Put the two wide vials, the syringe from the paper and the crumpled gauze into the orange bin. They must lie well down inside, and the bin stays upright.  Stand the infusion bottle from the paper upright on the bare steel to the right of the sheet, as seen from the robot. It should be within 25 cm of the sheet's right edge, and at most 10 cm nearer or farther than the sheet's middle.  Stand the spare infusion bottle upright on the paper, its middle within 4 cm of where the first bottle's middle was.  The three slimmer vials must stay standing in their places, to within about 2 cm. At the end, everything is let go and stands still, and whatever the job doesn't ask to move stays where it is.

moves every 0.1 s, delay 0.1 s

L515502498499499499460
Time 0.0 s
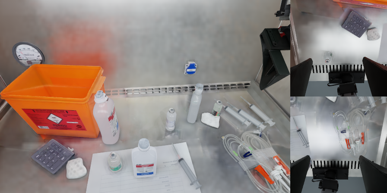C541 R577558326497589546600501505087 L401559316497589546600501506087

L529505496498499499460
L540506494498498498469
L541504492499495499490
L540501491501493499495
L539500491501492499500
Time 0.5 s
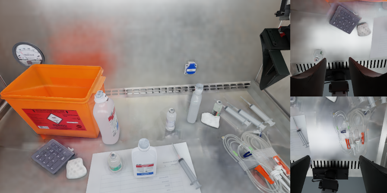C541 R577558326497589546600501505087 L417563315500591541600499503038

L538501492501492498500
L538502493501492498500
L525501494502492499500
L525502495502492499500
L529503495501492499500
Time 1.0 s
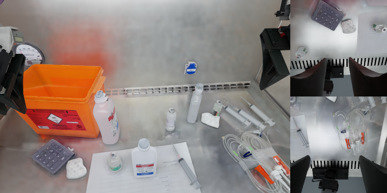C541 R577558326497589546600501505087 L432565312499592539600498506038

L538504495501493498500
L526504498501494499500
L527506499500493499500
L531506498500493499500
L539508497500494499500
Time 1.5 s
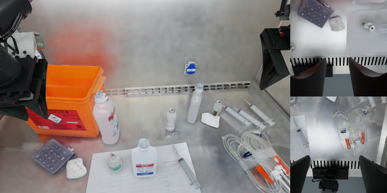C541 R577558326497589546600501505087 L446567310500593538600497509038

L528504500501494499500
L528502500502493499500
L532501500503493498500
L540502498503494498500
L529500500503494498500
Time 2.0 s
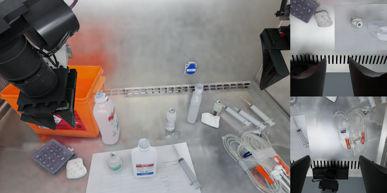C541 R577558326497589546600501505087 L459571307499594535599497511038

L529500501503494497500
L533500500504494497500
L541503498503495497500
L531502500503495497500
L531502502503494497500
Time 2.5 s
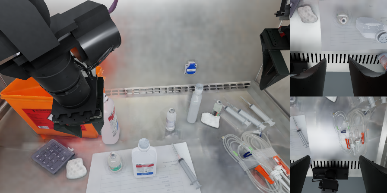C541 R577558326497589546600501505087 L474576305498594534599497514038

L535501502504494496500
L543504499504495497500
L532503500503495497500
L531503501503495497500
L535503501504495496500
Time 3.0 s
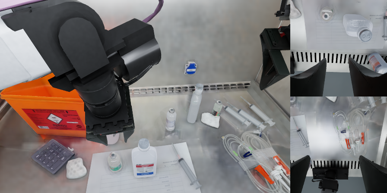C541 R577558326497589546600501505087 L486579303498594534598496517038

L542506498504495496500
L532506499503496497500
L531507502503495497500
L535507504504495496500
L542511502504495496500
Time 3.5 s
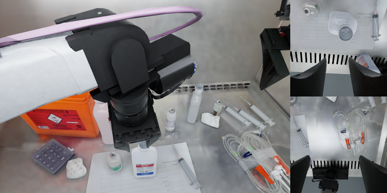C541 R577558326497589546600501505087 L498583302499594534598494521038

L532509501503496497500
L530511503503496497500
L533512507504496496500
L539517507504496496500
L529515505504497497500
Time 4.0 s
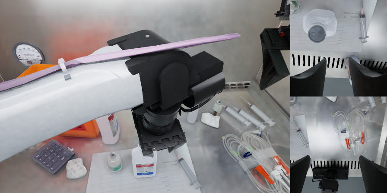C541 R577558326497589546600501505087 L513591303499594535597492524038

L526518507504497497500
L527518511504496497500
L530526513503496498500
L524522509503497498500
L521523508503498498500
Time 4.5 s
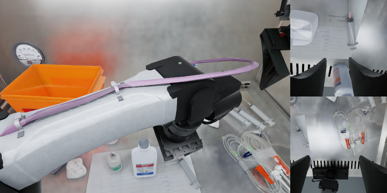C541 R577558326497589546600501505087 L523602306499593536596490527038

L520520509504498497500
L519525509503498499500
L515528508502498501500
L513523506502498500500
L512514506503498498500
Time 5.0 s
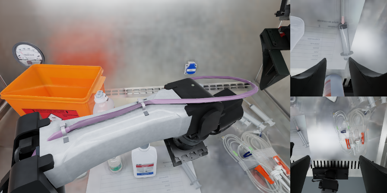C541 R577558326497589546600501505087 L528611308499593537595489529038

L510509505503499498500
L506511503
L504515502
L502517501
L502517501501499503500
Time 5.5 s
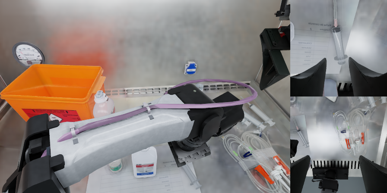C541 R577558326497589546600501505087 L531615310502592538594486529038

L502516501501499502500
L503513501
L503508501
L501506500
L501506500
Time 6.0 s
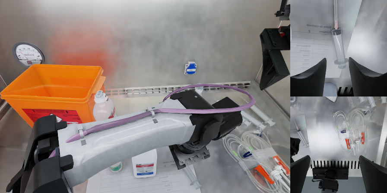C541 R577558326497589546600501505087 L531617310501593538594487530038

L501505500
L502505501
L501504500
L501504500
L500503501
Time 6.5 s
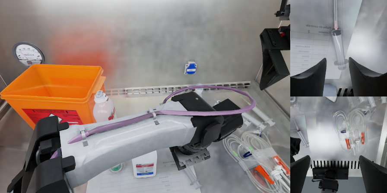C541 R577558326497589546600501505087 L531618310501592539594487530038

hold
hold
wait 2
L503509501
L505516502
L504518501
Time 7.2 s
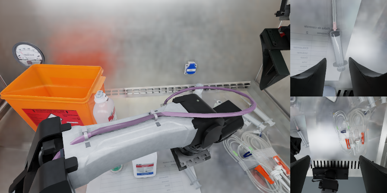C541 R577558326497589546600501505087 L532620310501592539594486530038

L502517500
L502513500
L502511500
L501510499
L501509499
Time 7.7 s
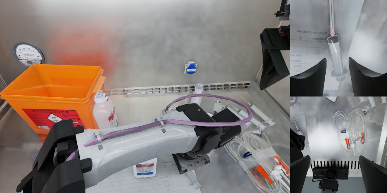C541 R577558326497589546600501505087 L533627311501592539594487530038

L500508499
L500509499
L500509499
L500505499
L500502499
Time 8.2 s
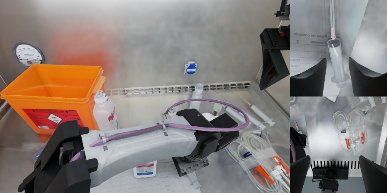C541 R577558326497589546600501505087 L534630311500592539594487530038

hold
hold
hold
L501500499500500500462
L501500499500500500462
L501500499500500500481
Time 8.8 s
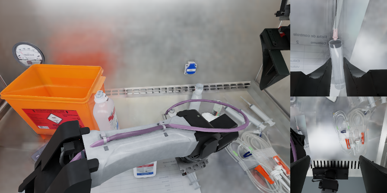C541 R577558326497589546600501505087 L533631311500592539594487530019

L500500499500500500481
L500500499500500500481
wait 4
L500490500
L499480500501502500490
L497461505502505499490
L496445511503507497490
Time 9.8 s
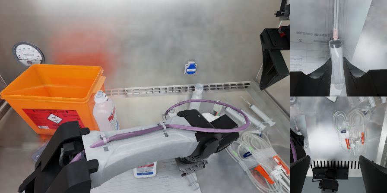C541 R577558326497589546600501505087 L532630310498592538595489530019

L491429522505511495490
L486417529506514493490
L488426528506511493490
L482424532506512492490
L476427532505515494490
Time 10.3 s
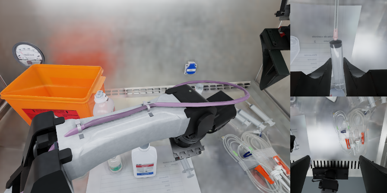C541 R577558326497589546600501505087 L528613316503591541598489518019

L467425534505518496490
L475436528505514495490
L473434527506515494490
L466434526506518495490
L458430529506521496490
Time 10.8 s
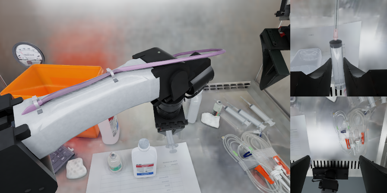C541 R577558326497589546600501505087 L516599326508591541600490501019

L466440524506516496490
L469446520506515496490
L469453515505516497490
L466453514505518497490
L471455514505513496490
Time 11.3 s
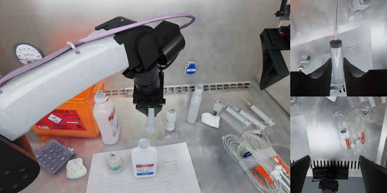C541 R577558326497589546600501505087 L504589335514590540598492485019

L468455513506513496490
L467457513506515496490
L460456514506516497490
L467461511506513497490
L467465509505514498490
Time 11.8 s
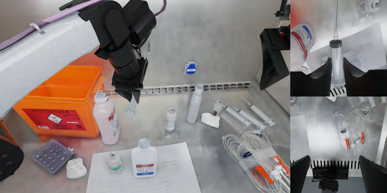C541 R577558326497589546600501505087 L492582340518590541596493473019

L465465509506515498490
L459463513506517498490
L467462510507513497490
L467464510508514497490
L466465510508516496490
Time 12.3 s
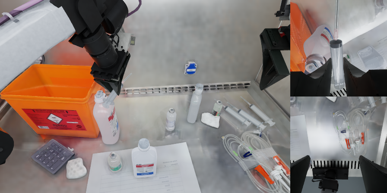C541 R577558326497589546600501505087 L479579346519590538592497461019

L459465512508518497490
L467468508507514497490
L468471508508516497490
L468472510509517497490
L461473512509519497490
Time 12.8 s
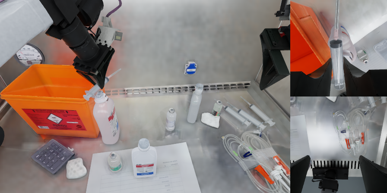C541 R577558326497589546600501505087 L466576351524590536585499448019

L468474508508515497490
L469477507507516498490
L469480509508518498490
L463484514508519498490
L471488511507515498490
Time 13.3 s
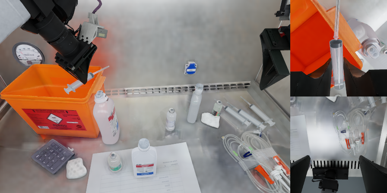C541 R577558326497589546600501505087 L452575355528590534576501435019

L474497511505516498490
L475506510503517499490
L469514511501519500490
L475512508500515500490
L480519506499514500490
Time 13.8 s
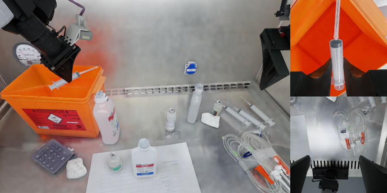C541 R577558326497589546600501505087 L438579359531590530564503423019

L483522505499514499490
L480527505498514500490
L484516505500510499490
L487521506501508499490
L490527506501507499490
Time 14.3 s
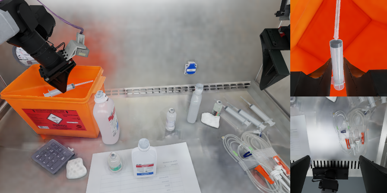C541 R577558326497589546600501505087 L433590360531593522555502416019

L488532503499507499490
L489514503501505498490
L490515504502504498490
L491523505503503499490
L491529501
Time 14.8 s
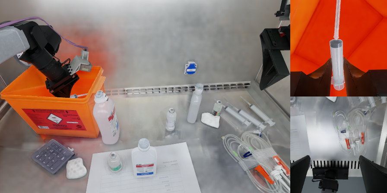C541 R577558326497589546600501505087 L430606362530594517550500413018

L491516500501502499490
L491508501
L492506504504501499490
L492508502503501499490
L493504502503501499490
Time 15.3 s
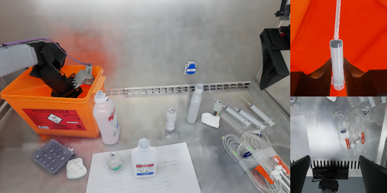C541 R577558326497589546600501505087 L429617361529595515549499413018

L493500503503501499490
L494498503503501499490
L494498504504500498490
L494499504503500498490
L495498502503500498490
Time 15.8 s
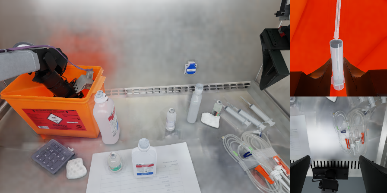C541 R577558326497589546600501505087 L429621361528595515548500412018

L495498504503500498490
L495497502502500498490
L495494504503500498490
L495493504503500498490
L495493503503501498490
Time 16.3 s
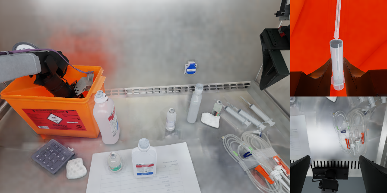C541 R577558326497589546600501505087 L429623361528595515548500412018

L495492503503501498490
L495491503503501498490
L496491504503500498490
L499491503503500498490
L501491502502501498490
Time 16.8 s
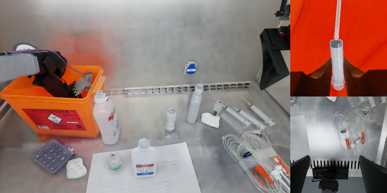C541 R577558326497589546600501505087 L427623361527595516548501413018

L502492501
L502492501
L501492501
L500493501
L500495501
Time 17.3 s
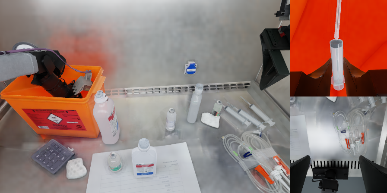C541 R577558326497589546600501505087 L427622362529594517548501412018

L500498502
L500498502
L500498503
L500499502
hold
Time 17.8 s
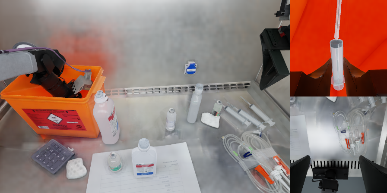C541 R577558326497589546600501505087 L427621362529594517548501412018

hold
hold
R488503498500500500475 L500501500500499500529
R475506497499500500475 L500501500500499500529
R463508495499500500486 L500501500500499500523
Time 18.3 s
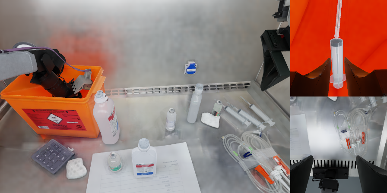C541 R575559326496589545600501507069 L427621362529594517548501412034

R460506494
R472502495502505500500
R473503495502506501500 L500490500
R469505496502506501500 L500480500
R473505496501505501500 L500478501
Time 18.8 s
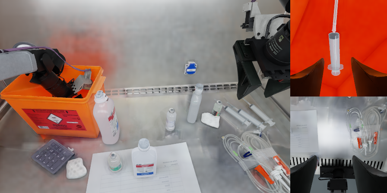C541 R559564323495590542599500511063 L427619361529594516548500412046

R476503496502506501500 L499470503503500499500
R476503497502506500500 L499463502
R474503496502505500500 L498457504503500499500
R475504497502506501500 L498454506505500498500
R477505498502506501500 L497457504505500498500
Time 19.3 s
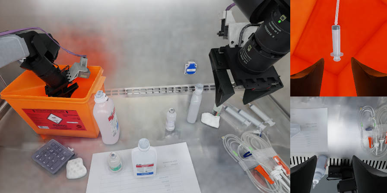C541 R548566321496591542599500511063 L427604363530594520548503412046

R476506498502505500500 L496458502504500498500
R483505500501505500500 L497470502503501498500
R483506501501505500500 L496473500503501498500
R481507501501505500500 L494476494501501498500
R476507500501504500500 L492471492502501498500
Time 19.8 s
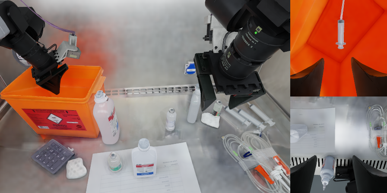C541 R539568319496590543600500510063 L424587361531592525550507413046

R483506501501504500500 L495481496
R484506501501504500500 L493483491502501499500
R482506500501504500500 L491482482501502499500
R477508500501503500500 L488474475502501498500
R483507501501504500500 L491477479502502498500
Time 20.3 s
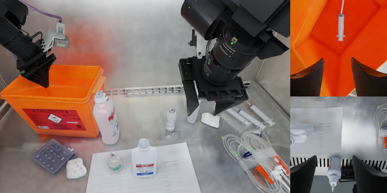C541 R533570317496591542600500510063 L421578358532590529551509414046

R484506501501504500500 L490486474
R483506500501504500500 L488497469497503499500
R479508500501503500500 L484500463497503499500
R484506501502503500500 L488499474499503499500
R485505501502504500500 L490504474499504499500
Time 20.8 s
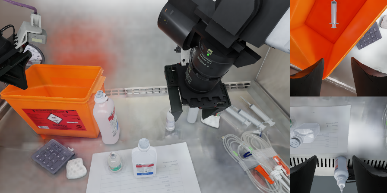C541 R526573316497591541600499509063 L415570345532590530552510415046

R484505500502504500500 L489512470497505499500
R480507500502503500500 L485517464495504499500
R484505502502503500500 L489513474497504499500
R484504502502503501500 L491514475498505499500
R483503502502503501500 L490519472497505499500
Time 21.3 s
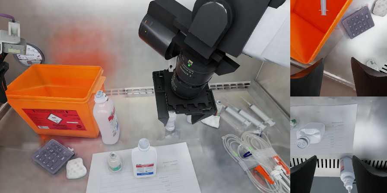C541 R520576314498591541600499509063 L409572331533590528550508414046

R480504501502503501500 L487523465496504499500
R483502502503503501500 L491517475498504499500
R482500503504503502500 L492518475498505499500
R481499503504503502500 L491522472497505499500
R479500502504503502500 L488526465496504499500
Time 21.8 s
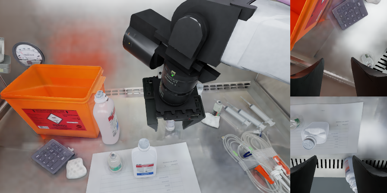C541 R515579313499591541600498509063 L404577320534591525550506413046

R482499503504503502500 L492520475498504499500
R483497504504503502500 L492520475498505499500
R483497504504503503500 L492524473497505499500
R481498504504503503500 L489528467496504499500
R484497504504503502500 L493522476498504499500
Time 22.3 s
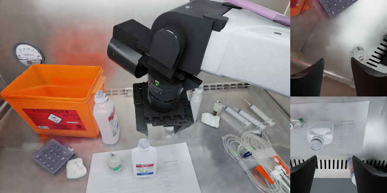C541 R510581312499591540600497508063 L400584307534591522549503413046

R485497504504503502500 L493522475498505499500
R486498504504502502500 L492526472498505499500
R485499504504502503500 L490530467497504499500
R487498504504502503500 L493524476497504500500
R488500504503502502500 L494526476497505500500
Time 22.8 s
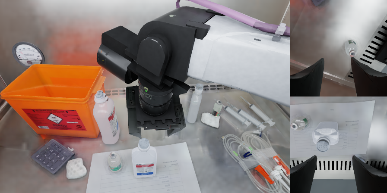C541 R506583311499591541600497508063 L396591295534592521549502413046

R489501504503502501500 L493529475497505500500
R489502503503502501500 L493531472496504500500
R489501503503502501500 L494527476497505500500
R491499503503502501500 L497520484497505500500
R492500504503502501500 L499519489497505500500
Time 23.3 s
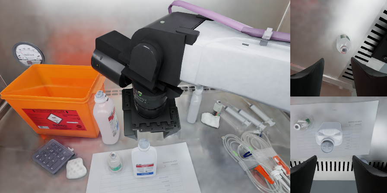C541 R504585311499591541600497508063 L393600286533592520549502413046

R492500504503502502500 L500520491497504499500
R492500504504502502500 L501521489496503499500
R493501503503502501500 L501520490496502498500
R495502502502502500500 L501518491497502498500
R496503502 L501517491497502498500
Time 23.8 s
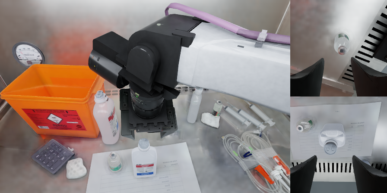C541 R502585311498591542600499507063 L392605284533592520547502412046

R495503502 L502516492497502498500
R495503502 L502516492497502499500
R495503502 L503514492497502499500
R496502502 L503511492496502498500
R496502502 L503509494496502498500
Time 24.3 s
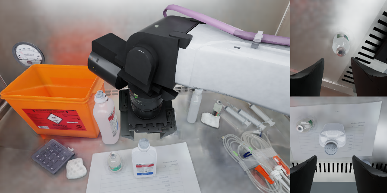C541 R502585311498591542600499507063 L391608283532593520547503412046

R496502502 L503509494496502498500
R496502502 L503509494496502498500
R498502501 L503509495497502498500
L503507496497501498500
L502506497498501498500
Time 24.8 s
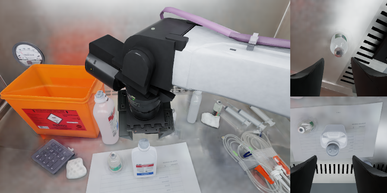C541 R501586312499590543600499506063 L392609282533593518546501411046

L501504498
L500502499
hold
hold
hold
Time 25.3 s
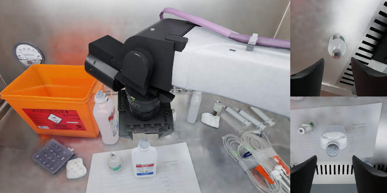C541 R501586312499590544600498505063 L392610281534592517545499411046

hold
R497510498 L499512500500500500517
R495518497 L498522500500500500517
R497516496 L500521498499500499510
R499513498 L502518498
R500512501 L501516499
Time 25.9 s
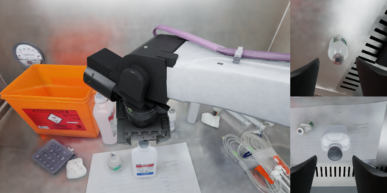C541 R499591311499590543600499506063 L391617281534593517545500411063

R501512501 L502516499
R502510501 L502513498
R501507501 L501511499
R502504501 L501507499
R502503501 L501506499
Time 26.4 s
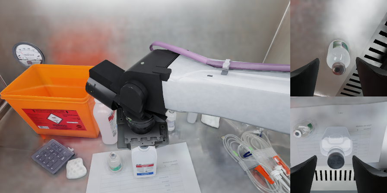C541 R499596311499590543600498506063 L391622281534593517545500411063

R501503501 L501507499
R501504501 L501508500
R502504502 L501509499
R502502501 L501506499
R502500501 L502503499
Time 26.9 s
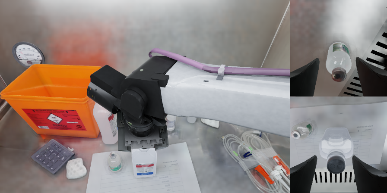C541 R499599311499590543600498506063 L392625281534592517545499411063

R501498502
R501498502
R501498502
R501498501
R501498501
R502498501
R501498501
R501498501
R501498501
R501498501
R500498500
R500498500
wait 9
R500500500500500500460 L500499500500500500460
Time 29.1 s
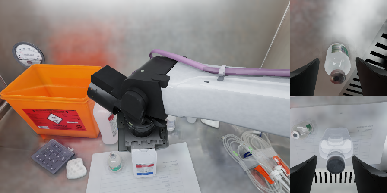C541 R499599311499590543600498506063 L392626281534592517545499411063

R500500500500500500460 L500500500500499500460
R500500500500500500464 L499500500500499500470
R500500500500500500480 L500500500500500500477
R500500500500500500480 L500499500500500500477
R500500500500500500480 L500500500500500500477
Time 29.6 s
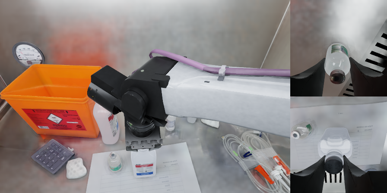C541 R499599311499590543600498506028 L392626281534592517545499411039

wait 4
R501490500 L500489501
R501480500 L500478501
R512470500 L499460511502500502490
R519462502 L496446523506501505490
R524462505503500504490 L498447530507501505490
R525464507503499505490 L501454531506501504490
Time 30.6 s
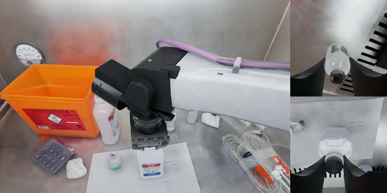C541 R507592310503591542600495506028 L392612284533593516544500410039

R524470507503499505490 L505459531505500502490
R518480503501498503490 L504469524504499500490
R522488500 L506471525504499499490
R527494498 L508470528504500499490
R533496497 L509465534505500500490
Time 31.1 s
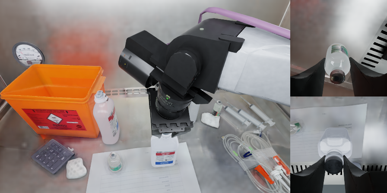C541 R516585312499590545600498506028 L394600294531593520542505409039

R525495498 L507472526504499500490
R523496498 L508473526503499499490
R524499498 L509471528503500499490
R528500499498499500490 L510466534505500500490
R520499500 L508473526504500500490
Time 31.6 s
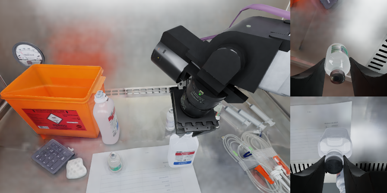C541 R527584312500590544600498505028 L396590304529593523541510409039

R518499499 L509474525504500500490
R520501499 L510472528503500500490
R525501500 L510468534504500501490
R518500500 L507475526504500501490
R517501500500497501490 L507477525504500501490
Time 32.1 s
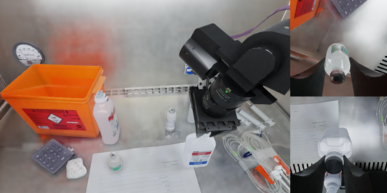C541 R537584313501590544600497504028 L399580316529592527539515409039

R517504500499497502490 L508475528503500502490
R522505500 L510471535504501502490
R516504499 L507478527504500502490
R513505499499497502490 L507481528504500502490
R513507500500497502490 L509481531504500503490
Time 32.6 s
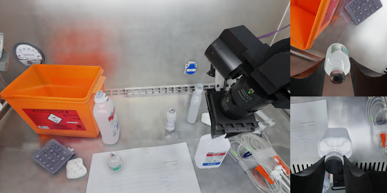C541 R546586313501590543600497504028 L402571327527591531538519409039

R516509500 L511479539505501503490
R511506499 L508485528503500502490
R508507499499497502490 L507493529502500502490
R506509500499497502490 L508498533502501503490
R507512500499498502490 L511501542502502503490
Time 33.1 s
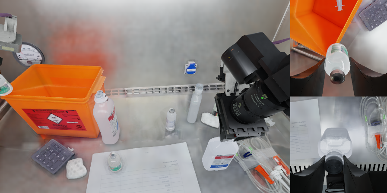C541 R553590312501590544600497505028 L405566342525590535536525410039

R504509500 L508502530
R502507501 L506511526500501502490
R501507502500498503490 L505518524499501503490
R501509501500499503490 L507524530499502503490
R500507500 L505520524499502502490
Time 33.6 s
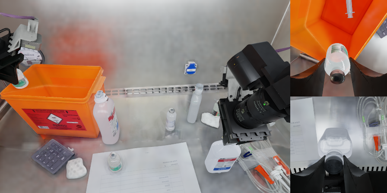C541 R556594313501590543600497505028 L407571352524591533533524409039

R498505500 L504523521498502502490
R497504502 L503524521499502502490
R497505502 L504531523498503503490
R498504501 L504528517497503502490
R498503501 L503534512496503502490
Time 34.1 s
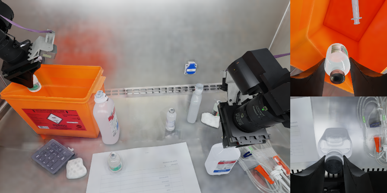C541 R556597312500590543600497505028 L409584362524593529531521407039

R497502501 L503538511496503502490
R497502502 L503544510495504502490
R497502501 L503535507495504502490
R497502501 L502537504495504502490
R497501501 L502540504496505502490
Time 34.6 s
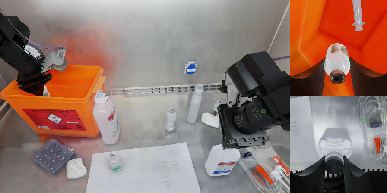C541 R557598312501590543600497505028 L409596365523594525530517406039

R497501502 L502543502496505502490
R497501502 L502535500496505502490
R497501502 L502531499497505502490
R497501501 L502527500498505502490
R497500501 L503526499498505502490
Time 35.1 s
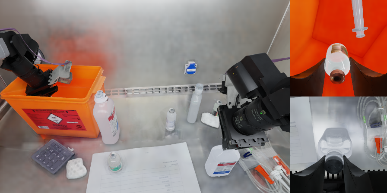C541 R557599312500590543600497505028 L408610365523595521528514405039

R497500501 L503522500498504501490
R496501502 L503519500498504501490
R497501501 L502516500498504501490
R498501500 L502516500498504501490
L503516501499504501490
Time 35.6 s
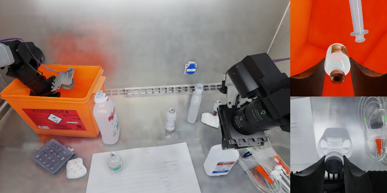C541 R556599313500590544600498505028 L408615365523595519527513405039

L502516501499503501490
L502516500498503501490
L503514500498503501490
L503512500499503501490
L502510500499503501490
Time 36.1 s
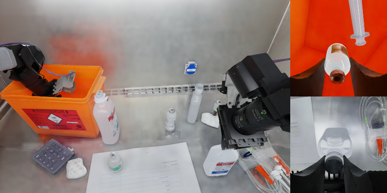C541 R556599312499590543600499506028 L408619365523595519527512404039

L502507500499503501490
L502505501499503501490
L503505501499503501490
L502505501499503501490
L502504501500503501490
L501502501
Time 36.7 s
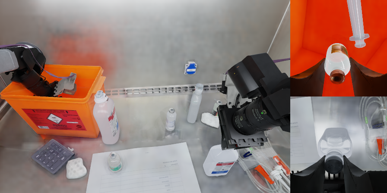C541 R556599312499590543600499506028 L409620365523596518525511404039

hold
hold
hold
R500501500500500500535 L500500501500500500521
R500501500500500500535 L500500501500500500521
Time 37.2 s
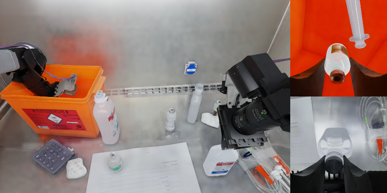C541 R556599313498590544600499506036 L409621365523596517524512404042

R500501500499500500526 L500500501500500500517
hold
hold
hold
hold
hold
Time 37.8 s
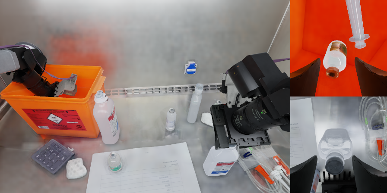C541 R556599313498590544600499506062 L409621365523596517524512404059

hold
R500494498 L500487501
R500488498 L500476500
R499476502 L502459501502500500500
R498464508503500501500 L503448503503500499500
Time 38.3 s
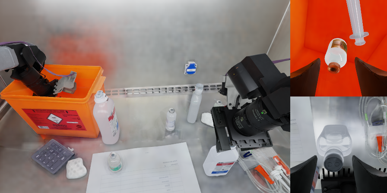C541 R556598311499591540600498506062 L409617365523596516524511403059

R497459517504500501500 L507438505506500499500
R496459524505500501500 L510435506507499498500
R495470529504500501500 L514445500506499497500
R496480529 L516455497506498496500
R497486528 L517462493504498495500
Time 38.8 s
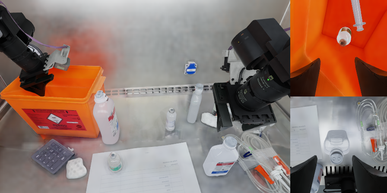C541 R555585320499590543600499505062 L412590366523594524522519404059

R497488528 L518463485503497494500
R496489528 L519463481504497493500
R496490528 L519462474503497493500
R496492528 L520457464503498493500
R497492528 L520457459504498493500
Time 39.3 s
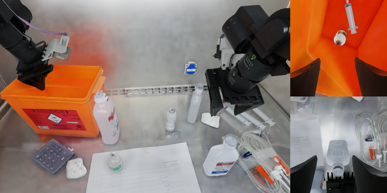C541 R554583330499591542600499505062 L418581361526593525523519405059

R497493528 L520463455502498493500
R497493529 L519474454501498493500
R496493528 L519483454500499493500
R496493528 L519489452498499493500
R497493520 L514490466499499494500
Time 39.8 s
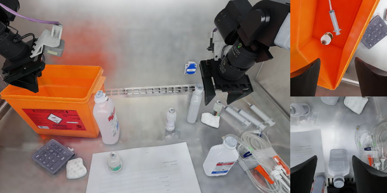C541 R552583340499591542600499505062 L425572345531592526523519405059

R498494519 L513496467499498493500
R497494521 L514504463498498493500
R497495525 L516508454497499493500
R498496518 L513501466499499494500
R498496517 L513506469498499494500
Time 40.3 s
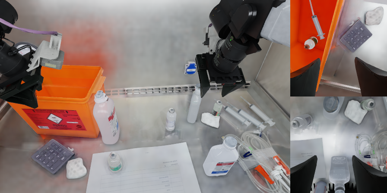C541 R551583348499591542600499505062 L430574332535591522523515404059

R497494519 L515516470497499493500
R497495523 L517524463495500493500
R498497516 L513514471497499494500
R499497514 L512515475498499494500
R498496515 L513522478498499493500
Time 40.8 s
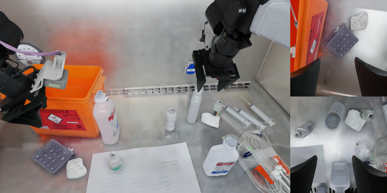C541 R551583354499590543600499505062 L435582323539590519521511403059

R498496519 L515532473495500493500
R498498514 L512521478496499494500
R498498512 L512521480496499494500
R498497513 L513525482497499494500
R498497515 L515533478496500494500
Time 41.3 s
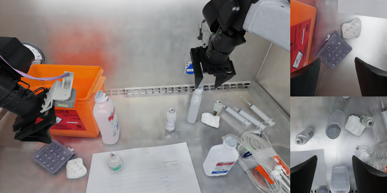C541 R550583360498590543600499505062 L440595318543589515520507402059

R499498511 L511523481496499495500
R499499510 L510523483496499495500
R499498510 L510524487498499494500
R499498511 L510528485497499494500
R499499509 L509524485496499495500
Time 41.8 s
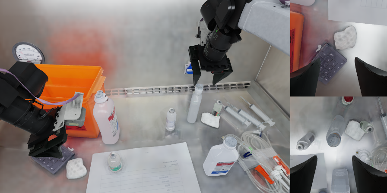C541 R550584363498590543600499505062 L443607315546588512519504402059

R499498508 L508519487497499496500
R498498507 L506517489497499496500
R499498507 L505516490496498497500
R499498506 L504514490496498497500
R499498505 L504514491496498497500
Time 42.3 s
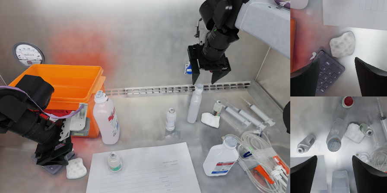C541 R549585366498590543600499505062 L445614314548587512518504402059

R499498505 L504513490496499497500
R499498505 L504513490496499497500
R499498505 L504513490496499497500
R499498505 L503511490496499497500
R499497504 L503508490496499498500
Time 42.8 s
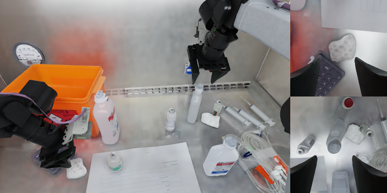C541 R549585366498590543600499505062 L446618314549587511518503402059

R499497503 L503505491496499498500
R499497503 L502504491497498498500
R499497503 L502503492497498498500
R499498502 L502503492497498498500
L502501494498499498500
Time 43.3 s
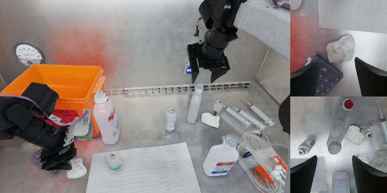C541 R549584367498590544600499505062 L446619313549587510519501402059

L501500496
L501499498
L500498499
L500498500
L500497501
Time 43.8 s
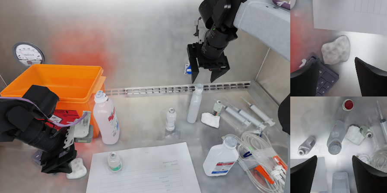C541 R549584367498590544600499505062 L447620311550586508520498402059

L500498501
L500498501
hold
hold
hold
L501509502500500500520
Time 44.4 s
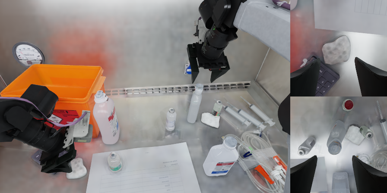C541 R549584367498590544600499505062 L447619311550586509520499402059

L503517503500500500520
L503519500499500500511
L502522496496500501500
L502522496496500501500
L502521496496500501500
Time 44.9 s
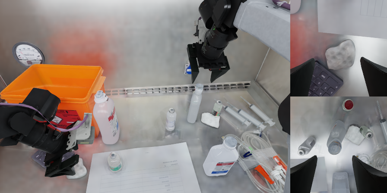C541 R549584367498590544600499505062 L448623313551585513519503402079

L501519496496500501500
L500517496496500501500
L500517496496500502500
L500517496496500502500
L500517496496500502500
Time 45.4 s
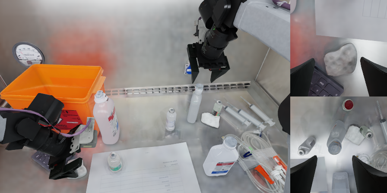C541 R549584367498590544600499505062 L449628313551585512519502402079

L498515496496499502500
L498512495496499502500
L498510496497500501500
L498509497497500501500
L498508497497500502500
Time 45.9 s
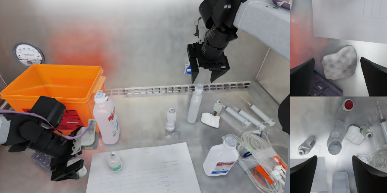C541 R549584367498590544600499505062 L449629313551585512520502402079

L498508497497500502500
L498506498
L499504499
L499502499
hold
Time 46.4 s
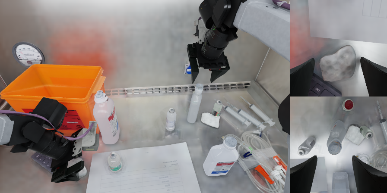C541 R549584367498590544600499505062 L449631312551586510520499402079

hold
L499502500500500500495
L500503500500500500495
L500503500500500500490
L500502500500500500490
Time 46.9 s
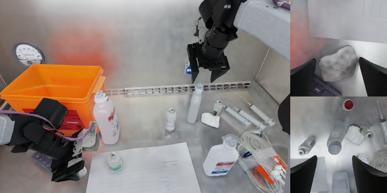C541 R549584367498590544600499505062 L449632312550586510520500402073

L499502499499500500490
L499502498499500500490
L500502498499500500490
L499502498499500500490
L499502498499500500490
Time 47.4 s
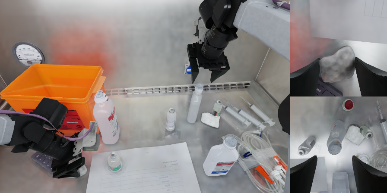C541 R549584367498590544600499505062 L449632313550586510520500402058

L499501498499500500495
L500501498499500500495
L500501498499500500495
L499491498500500500470
L500480498
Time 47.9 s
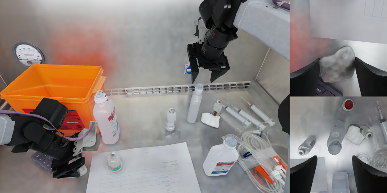C541 R549584367498590544600499505062 L449632313550586510520500402058

L500461501
L501442509506499499490
L502424522513499498490
L501414527515499498490
L497414528515499499490
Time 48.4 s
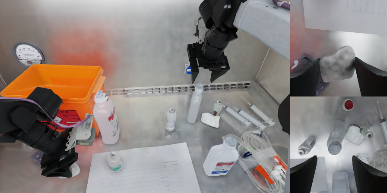C541 R549584367498590544600499505062 L447615309548587504520494402058

L494416529514500500490
L490418531515500500490
L487419534516500501490
L486426541515501501490
L485433547514501502490
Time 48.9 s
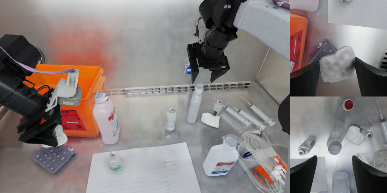C541 R549584367498590544600499505062 L445587316548587511520501402058

L486449550513501502490
L487461548512502502490
L487469546511502502490
L489476533509502502490
L489483534509502502490
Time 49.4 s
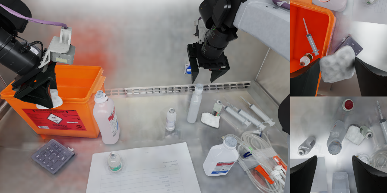C541 R549584367498590544600499505062 L441573335546587518519510402058

L488486537509502502490
L487488546510501502490
L488490533508501502490
L488497531507502502490
L487502532507502502490
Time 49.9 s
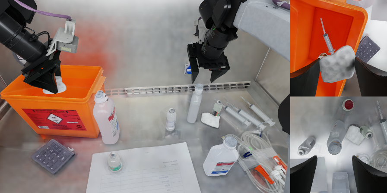C541 R549584367498590544600499505062 L438573347545587519518513402058

L485508538507502502490
L487505528506502502490
L487509525506503502490
L487512524507503502490
L485519527506503503490
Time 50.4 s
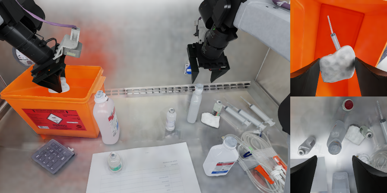C541 R549584367498590544600499505062 L435581357544588519515514402058

L487517517503502503490
L487524514501502503490
L486527513502503503490
L484533514502503503490
L485524510502502503490
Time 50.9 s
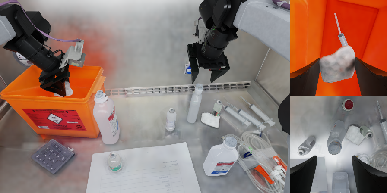C541 R549584367498590544600499505062 L432594364543588518511515402058

L487525507501502503490
L488528507502502503490
L488531506502502503490
L488522504502501503490
L489516504503501503490
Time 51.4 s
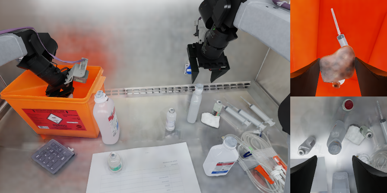C541 R549584367498590544600499505062 L430609365541590515508512401058

L490513506503501503490
L490512505503501503490
L491509506503501502490
L491509504502500502490
L492505505503500502490
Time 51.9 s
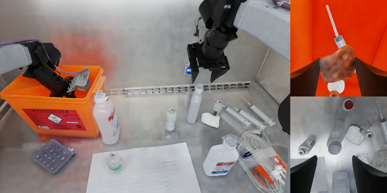C541 R549584367498590544600499505062 L429616365540591514507513401058

L492505505503500502490
L492504505503500502490
L493504506503500502490
L493504506503500502490
L493502506503500501490
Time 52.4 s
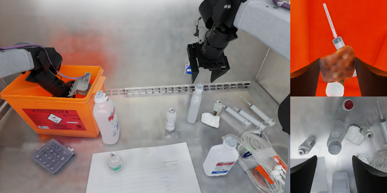C541 R549584367498590544600499505062 L429619365539591515507513401058

L494500505
L494498505
L494497506
L494496506
L494496506503500501490
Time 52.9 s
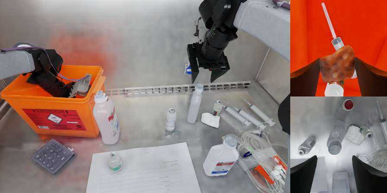C541 R549584367498590544600499505062 L429620364539591514506513401058

L494496506
L496496504
L497496504
L499497503
L500497503
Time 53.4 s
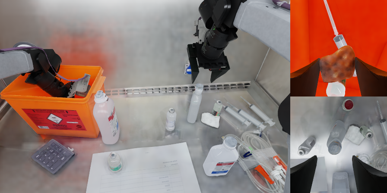C541 R549584367498590544600499505062 L427620365538591516506514401058

L500497502
L500497502
L500497502
L500497502
L500497502
L500497502
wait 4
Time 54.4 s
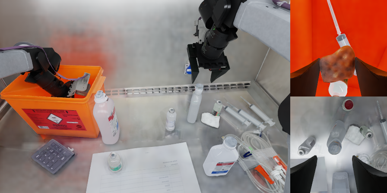C541 R549584367498590544600499505062 L427619366538591517506516401058

L500501499499500500521
L500500499499500500520
L500501499499500500517
L500502498
L500503498
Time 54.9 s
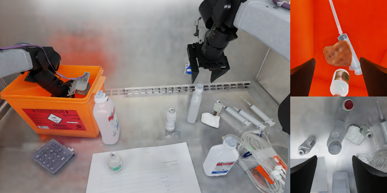C541 R549584367498590544600499505062 L427619367538591518506516402077

L500503498
L500502499
L500502498
L500490499
L500478500
L502459503503499499500
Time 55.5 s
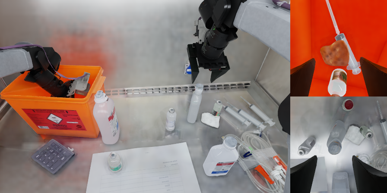C541 R549584367498590544600499505062 L427617365538591515506513401077

L503448504504499499500
L508438503505498498500
L515432505507497497500
L527436501506496495500
L537443497505495494500
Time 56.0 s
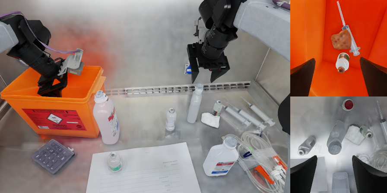C541 R549584367498590544600499505062 L427594366538590520508519402077

L550454487501496493500
L556460479499495493500
L552469475498495494500
L545476474497495494500
L539478471496496495500
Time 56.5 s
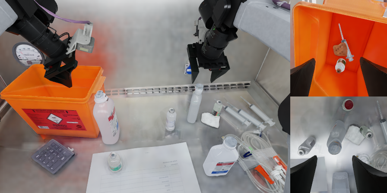C541 R549584367498590544600499505062 L445577361542588524512520403077

L526477477499496496500
L526475475501497497500
L527475469501498498500
L531474462500499498500
L524477470
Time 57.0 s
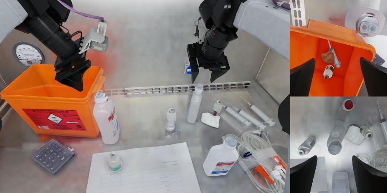C541 R549584367498590544600499505062 L456574353543588519515514402077

L520483468501499499500
L519490463499499500500
L522491455498499501500
L518488465
L515493466500499500500
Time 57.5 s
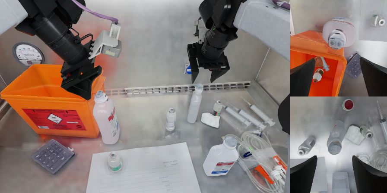C541 R549584367498590544600499505062 L465572340543589515513511401077

L514500464499500501500
L517504456498501502500
L513498466
L511503469500500501500
L511511470499499501500
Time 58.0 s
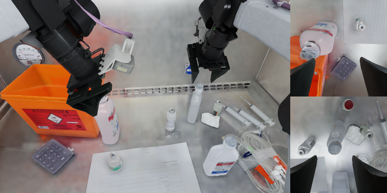C541 R549584367498590544600499505062 L471576329541591511510507401077

L513520464497500502500
L509512472
L506514476499500501500
L506520479500500500500
L508528475499501501500
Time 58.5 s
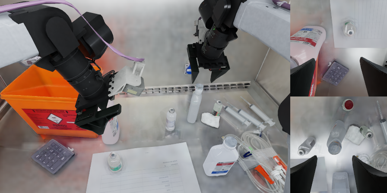C541 R549584367498590544600499505062 L475586320538592506509503400077

L505518479
L503520483499500500500
L503521488501500499500
L503525486499501500500
L503522486
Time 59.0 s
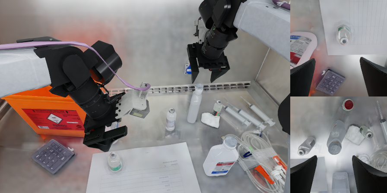C541 R549584367498590544600499505062 L477598316536593503507501400077

L503517489
L502514490
L502511491
L502508491
L502507491500501499500
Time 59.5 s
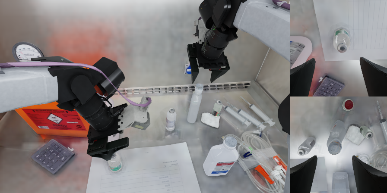C541 R549584367498590544600499505062 L477606315536593503507500400077

L502507491
L503507492
L502508491
L502506491
L502504491
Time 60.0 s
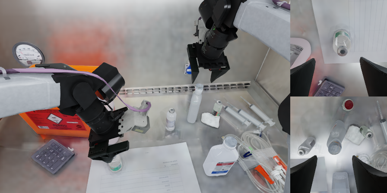C541 R549584367498590544600499505062 L477610315536593503507500400077

L503501492
L503500492
L503500492
L503500492
L503499493
L502497496
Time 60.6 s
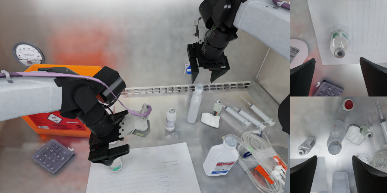C541 R549584367498590544600499505062 L477611314536593501506499400077

L501495498
L501495500
L501497500
hold
hold
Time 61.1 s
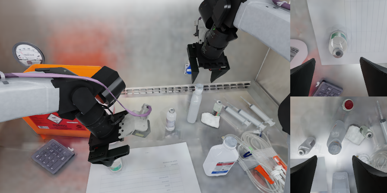C541 R549584367498590544600499505062 L478610313537593503506500400077

hold
R499510503 L501512499499500500486
R499518505 L500522499499500500486
R499520503 L499522497498500501492
R500520499 L498523497
R500518500 L499522499
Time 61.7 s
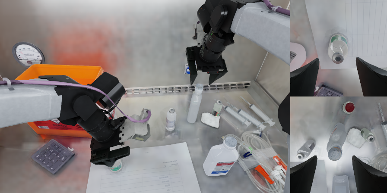C541 R549588369498590544600499505062 L478614313538592504506501400064

R500517499 L498524498498500502500
R500514498 L498524498497500503500
R500510498 L498523497497500503500
R500506498 L498519498497500503500
R500504498 L497519497496500503500
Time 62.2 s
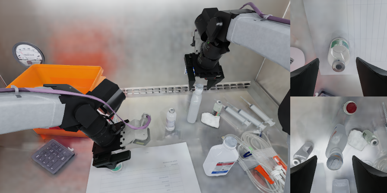C541 R549594369498590543600499505062 L478619313539592505506503400064

R500505499 L498519499497500503500
R500506498 L497521498497500503500
R500506498 L497522498496500503500
R500504498 L497519498496500504500
R500500498 L497516498497500503500
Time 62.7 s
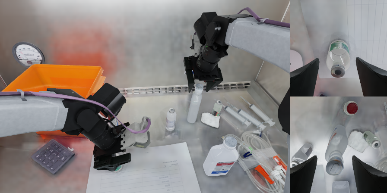C541 R549597369498590543600499505062 L479622313539592504506502400064

R500499498 L497513498497500503500
R500499498 L497512498497500503500
R500498498 L497511499497500503500
R500498498 L497511499497500503500
R501497498 L498509499498500502500
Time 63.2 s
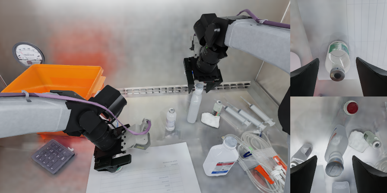C541 R549598369498591542600499505062 L478624313538592503506501400064

R501496499 L499505500
R500494500 L499502500
R500495500
R500497500
hold
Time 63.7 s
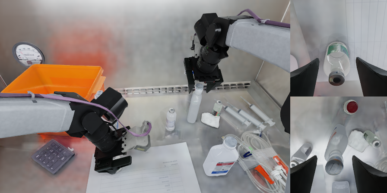C541 R549597369498590543600499505062 L478625313537593502506500400064

hold
hold
hold
R500501500499499499460 L499500501500500500460
R500501500499500499460 L499500501500500500460
R500501500500500499464 L499500500500500500470
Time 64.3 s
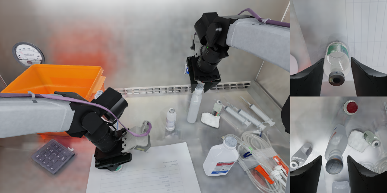C541 R549597369498590544600499506026 L478625313537593502506500400039

R500500501500500500482 L500500500500500500477
R501501500499500500483 L499500500500500500477
R500501500499500500483 L499500500500500500477
hold
hold
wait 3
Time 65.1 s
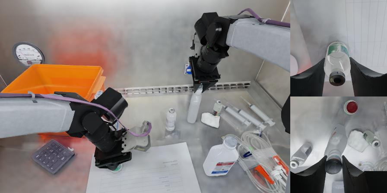C541 R549597369498590543600499506025 L478626313537593502506500400039

hold
R500500503
R500500503
R499500502
R499500502
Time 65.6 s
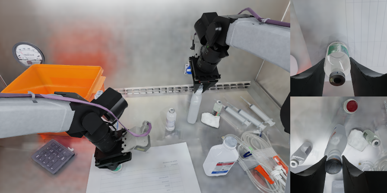C541 R549597368498591542600499506025 L478626313537593502506500400039

hold
L500490500
L500480500
L501465503
L504451507503500498490
L511447515507500495490
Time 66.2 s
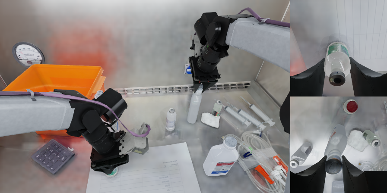C541 R549597369498590543600499506025 L475622309532595495506492400039

L511441519509499493490
L506440517509499494490
L504437518508499495490
L504450517508499495490
R500494500 L502451521510499494490
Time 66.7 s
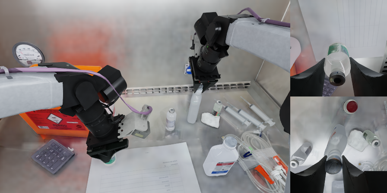C541 R549597369498590543600499506025 L477606312534594498506495400039

R499487499501499500490 L497449519508498496490
R499481498 L495441522509498496490
R500482497 L499453521510498495490
R495474486502498500490 L495450523510498495490
R490468472500496500490 L488442524509498497490
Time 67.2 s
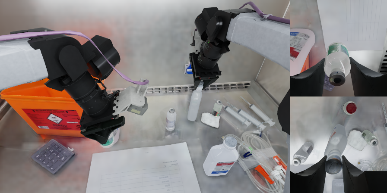C541 R549594369498590543600499506025 L475593315535594501507498400039

R485464461501495500490 L487437532511497495490
R480456460505494501490 L487447534512498495490
R480456456506494501490 L485458531509498497490
R489472464502496500490 L490472522507499498490
R488485464499497499490 L488476526508499497490
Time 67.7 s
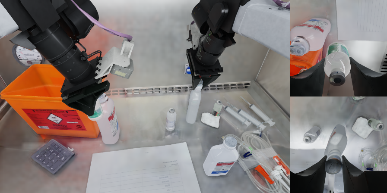C541 R542582356494590543599499515025 L469572325539592511511507401039

R486491461498498499490 L483477529508499497490
R481489453498497499490 L478473536509498496490
R477485453501497500490 L476480538509499496490
R476485457503498500490 L476487538508500496490
R476489459502498500490 L475493537507500496490
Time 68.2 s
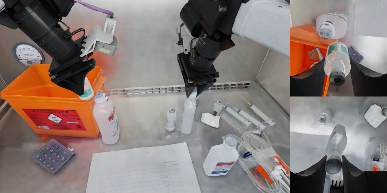C541 R534581344492591540597499522025 L461567336540590519515514402039

R476495461501498500490 L475501535505501497490
R476498463501499500490 L475506532503502498490
R475499464501499500490 L475510531503502498490
R475500467502499500490 L476515529502502498490
R475501469502500500490 L476517527501502498490
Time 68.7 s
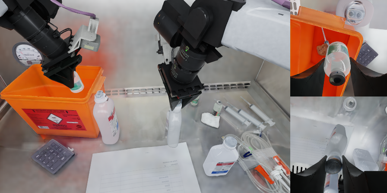C541 R520581331488592539595499531025 L449572349541589520517514402039

R475502470503500500490 L477521525500502499490
R486499479503502501490 L485515518
R487502480503501501490 L485515517501502499490
R486504479503501500490 L483519516500502499490
R479507474503499500490 L478528519498501499490
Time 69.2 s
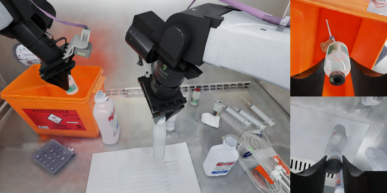C541 R509584322486591538593499536025 L441580356541590518516512402039

R487504479 L483523514
R492507484502501500490 L483524512498501500490
R494512487502501499490 L483525512499501500490
R490515484502500499490 L479531514498501500490
R495511486 L483524510
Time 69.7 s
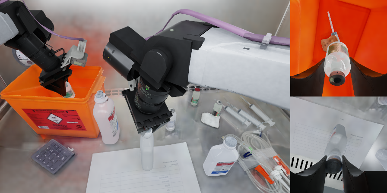C541 R499588315482590539591500541025 L432593361540591514516508402039

R500512490 L483526508498501500490
R503514494501502498490 L483526507499501501490
R503515494 L481529506
R504512494 L483523505499500501490
R505510495 L485520504498500501490
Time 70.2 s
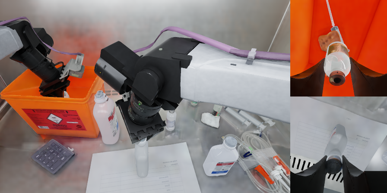C541 R497592313481590539591501542025 L426603362539592510515504401039

R506509496 L488517504
R506509495501502498490 L489518504
R506508495 L489516502499499501490
R506507495 L490512503
R507505496 L491508504
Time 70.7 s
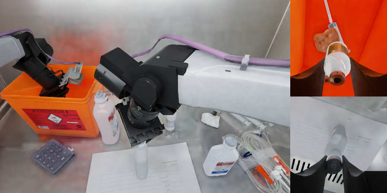C541 R497594312481590539591501542025 L423610362539592508515502401039

R507504496 L491509503500499502490
R507504496 L492510503
R507504496 L492511503
R507504496 L492511503
R507503496 L492508503
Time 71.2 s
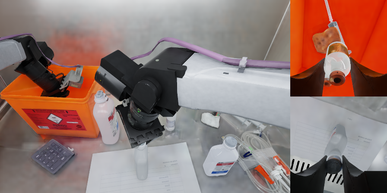C541 R497595312481590539591501542025 L423614362538592507515501401039

R507502496 L492504504
R506501496 L493502504
R506501497 L493502504
R505500497 L494502504
R504498498 L493502504
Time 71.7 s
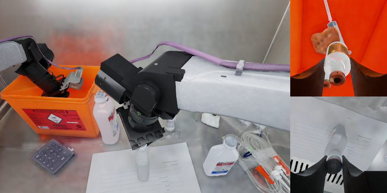C541 R498597312483591539591499542025 L422615362538592507515501401039

R504497498 L495501503
R503497499 L497499503
R501497500 L499498503
R501498499 L500498502
L500498502
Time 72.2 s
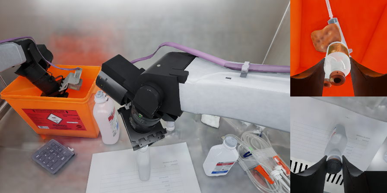C541 R498596312483590540591499541025 L421616362537593507516501401039

L500498502
L500498502
L500498502
L500498502
hold
hold
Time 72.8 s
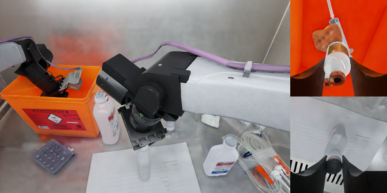C541 R499596312483590540591499541025 L421615363537592508516502401039

hold
hold
hold
R500500500499499500538 L500500499500500501517
R499500500500499500538 L500500500500500500517
R499500500500499500527 L500500499500500500514
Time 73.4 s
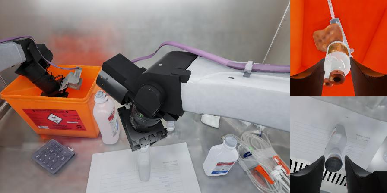C541 R499595312483590541591499541061 L420615363537593508516502401055

R499503500
R499503500
R499503500
R499503500
R499503500
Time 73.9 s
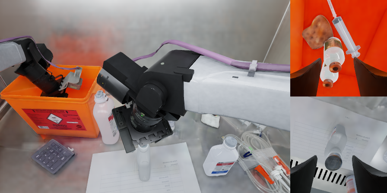C541 R499595312482590541591499541062 L420615363537593508516502401055

R499503500
R499500500 L501491499
R499496500 L500481499
R499487500 L501466503503500501500
R497478501 L501457508506500501500
R495473502 L501455507507500501500
R495474501 L502456506509500501500
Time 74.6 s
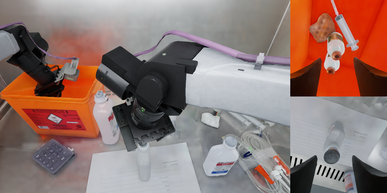C541 R500591311484590540591498541062 L420604364537592511516506401055

R496479501 L502464503508499501500
R496481501 L502461496508499501500
R497482501 L501451491511499501500
R496483501 L501446489512499501500
R496485502 L501445482512499501500
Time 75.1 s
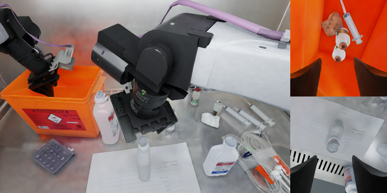C541 R500582310484590540591498541062 L420592365535591520516515403055

R496488502 L501454480510499500500
R496490502 L500465481508499500500
R497492502 L500471484507499500500
R497493502 L499476485506498500500
R497494501 L499479487505498500500
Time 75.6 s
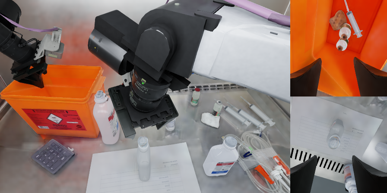C541 R500578310483590540591499542062 L420578359535588531516527405055

R497494501 L499481488504498500500
R497495501 L499483489504498500500
R497495502 L498484490504498500500
R497495502 L498484490504498500500
R497496502 L498484490504498500500
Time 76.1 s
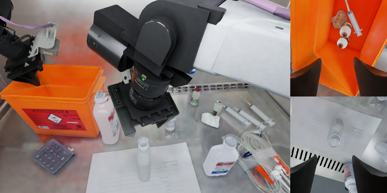C541 R500577310483590540591499542062 L420573357535587535516531406055

R497496502 L498485490503498500500
R497497502 L498488492
R497497502 L498490493
R497498502 L498492494
R497498502 L498492494
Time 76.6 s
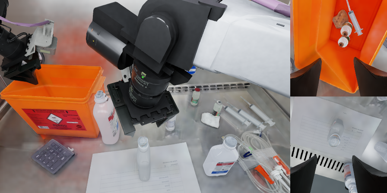C541 R500576310483590540591499542062 L420571356535586537516534407055

R498499501 L498492494
L498492494
L499492494
L499495496
L500499498
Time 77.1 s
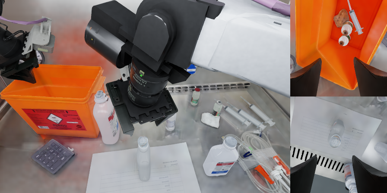C541 R499576310483590540591499542062 L420569355534586539517535408055

L500502499
L500502499
L500502499
hold
hold
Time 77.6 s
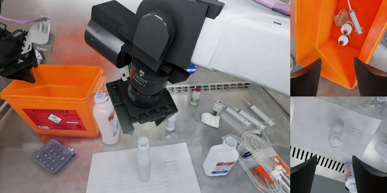C541 R499576310483590540591499542062 L420569354534586539518535408055

hold
hold
hold
hold
hold
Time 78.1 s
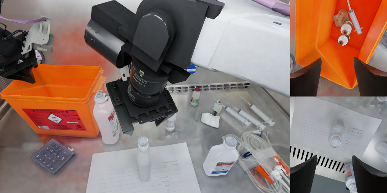C541 R499576310483590540591499541062 L420569354534586539518535408055

hold
hold
hold
hold
hold
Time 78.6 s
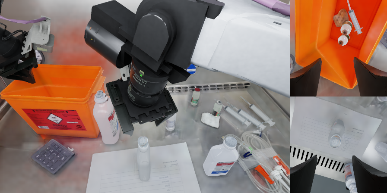C541 R499576310483590540591499541062 L420569354534586539518535408055

done
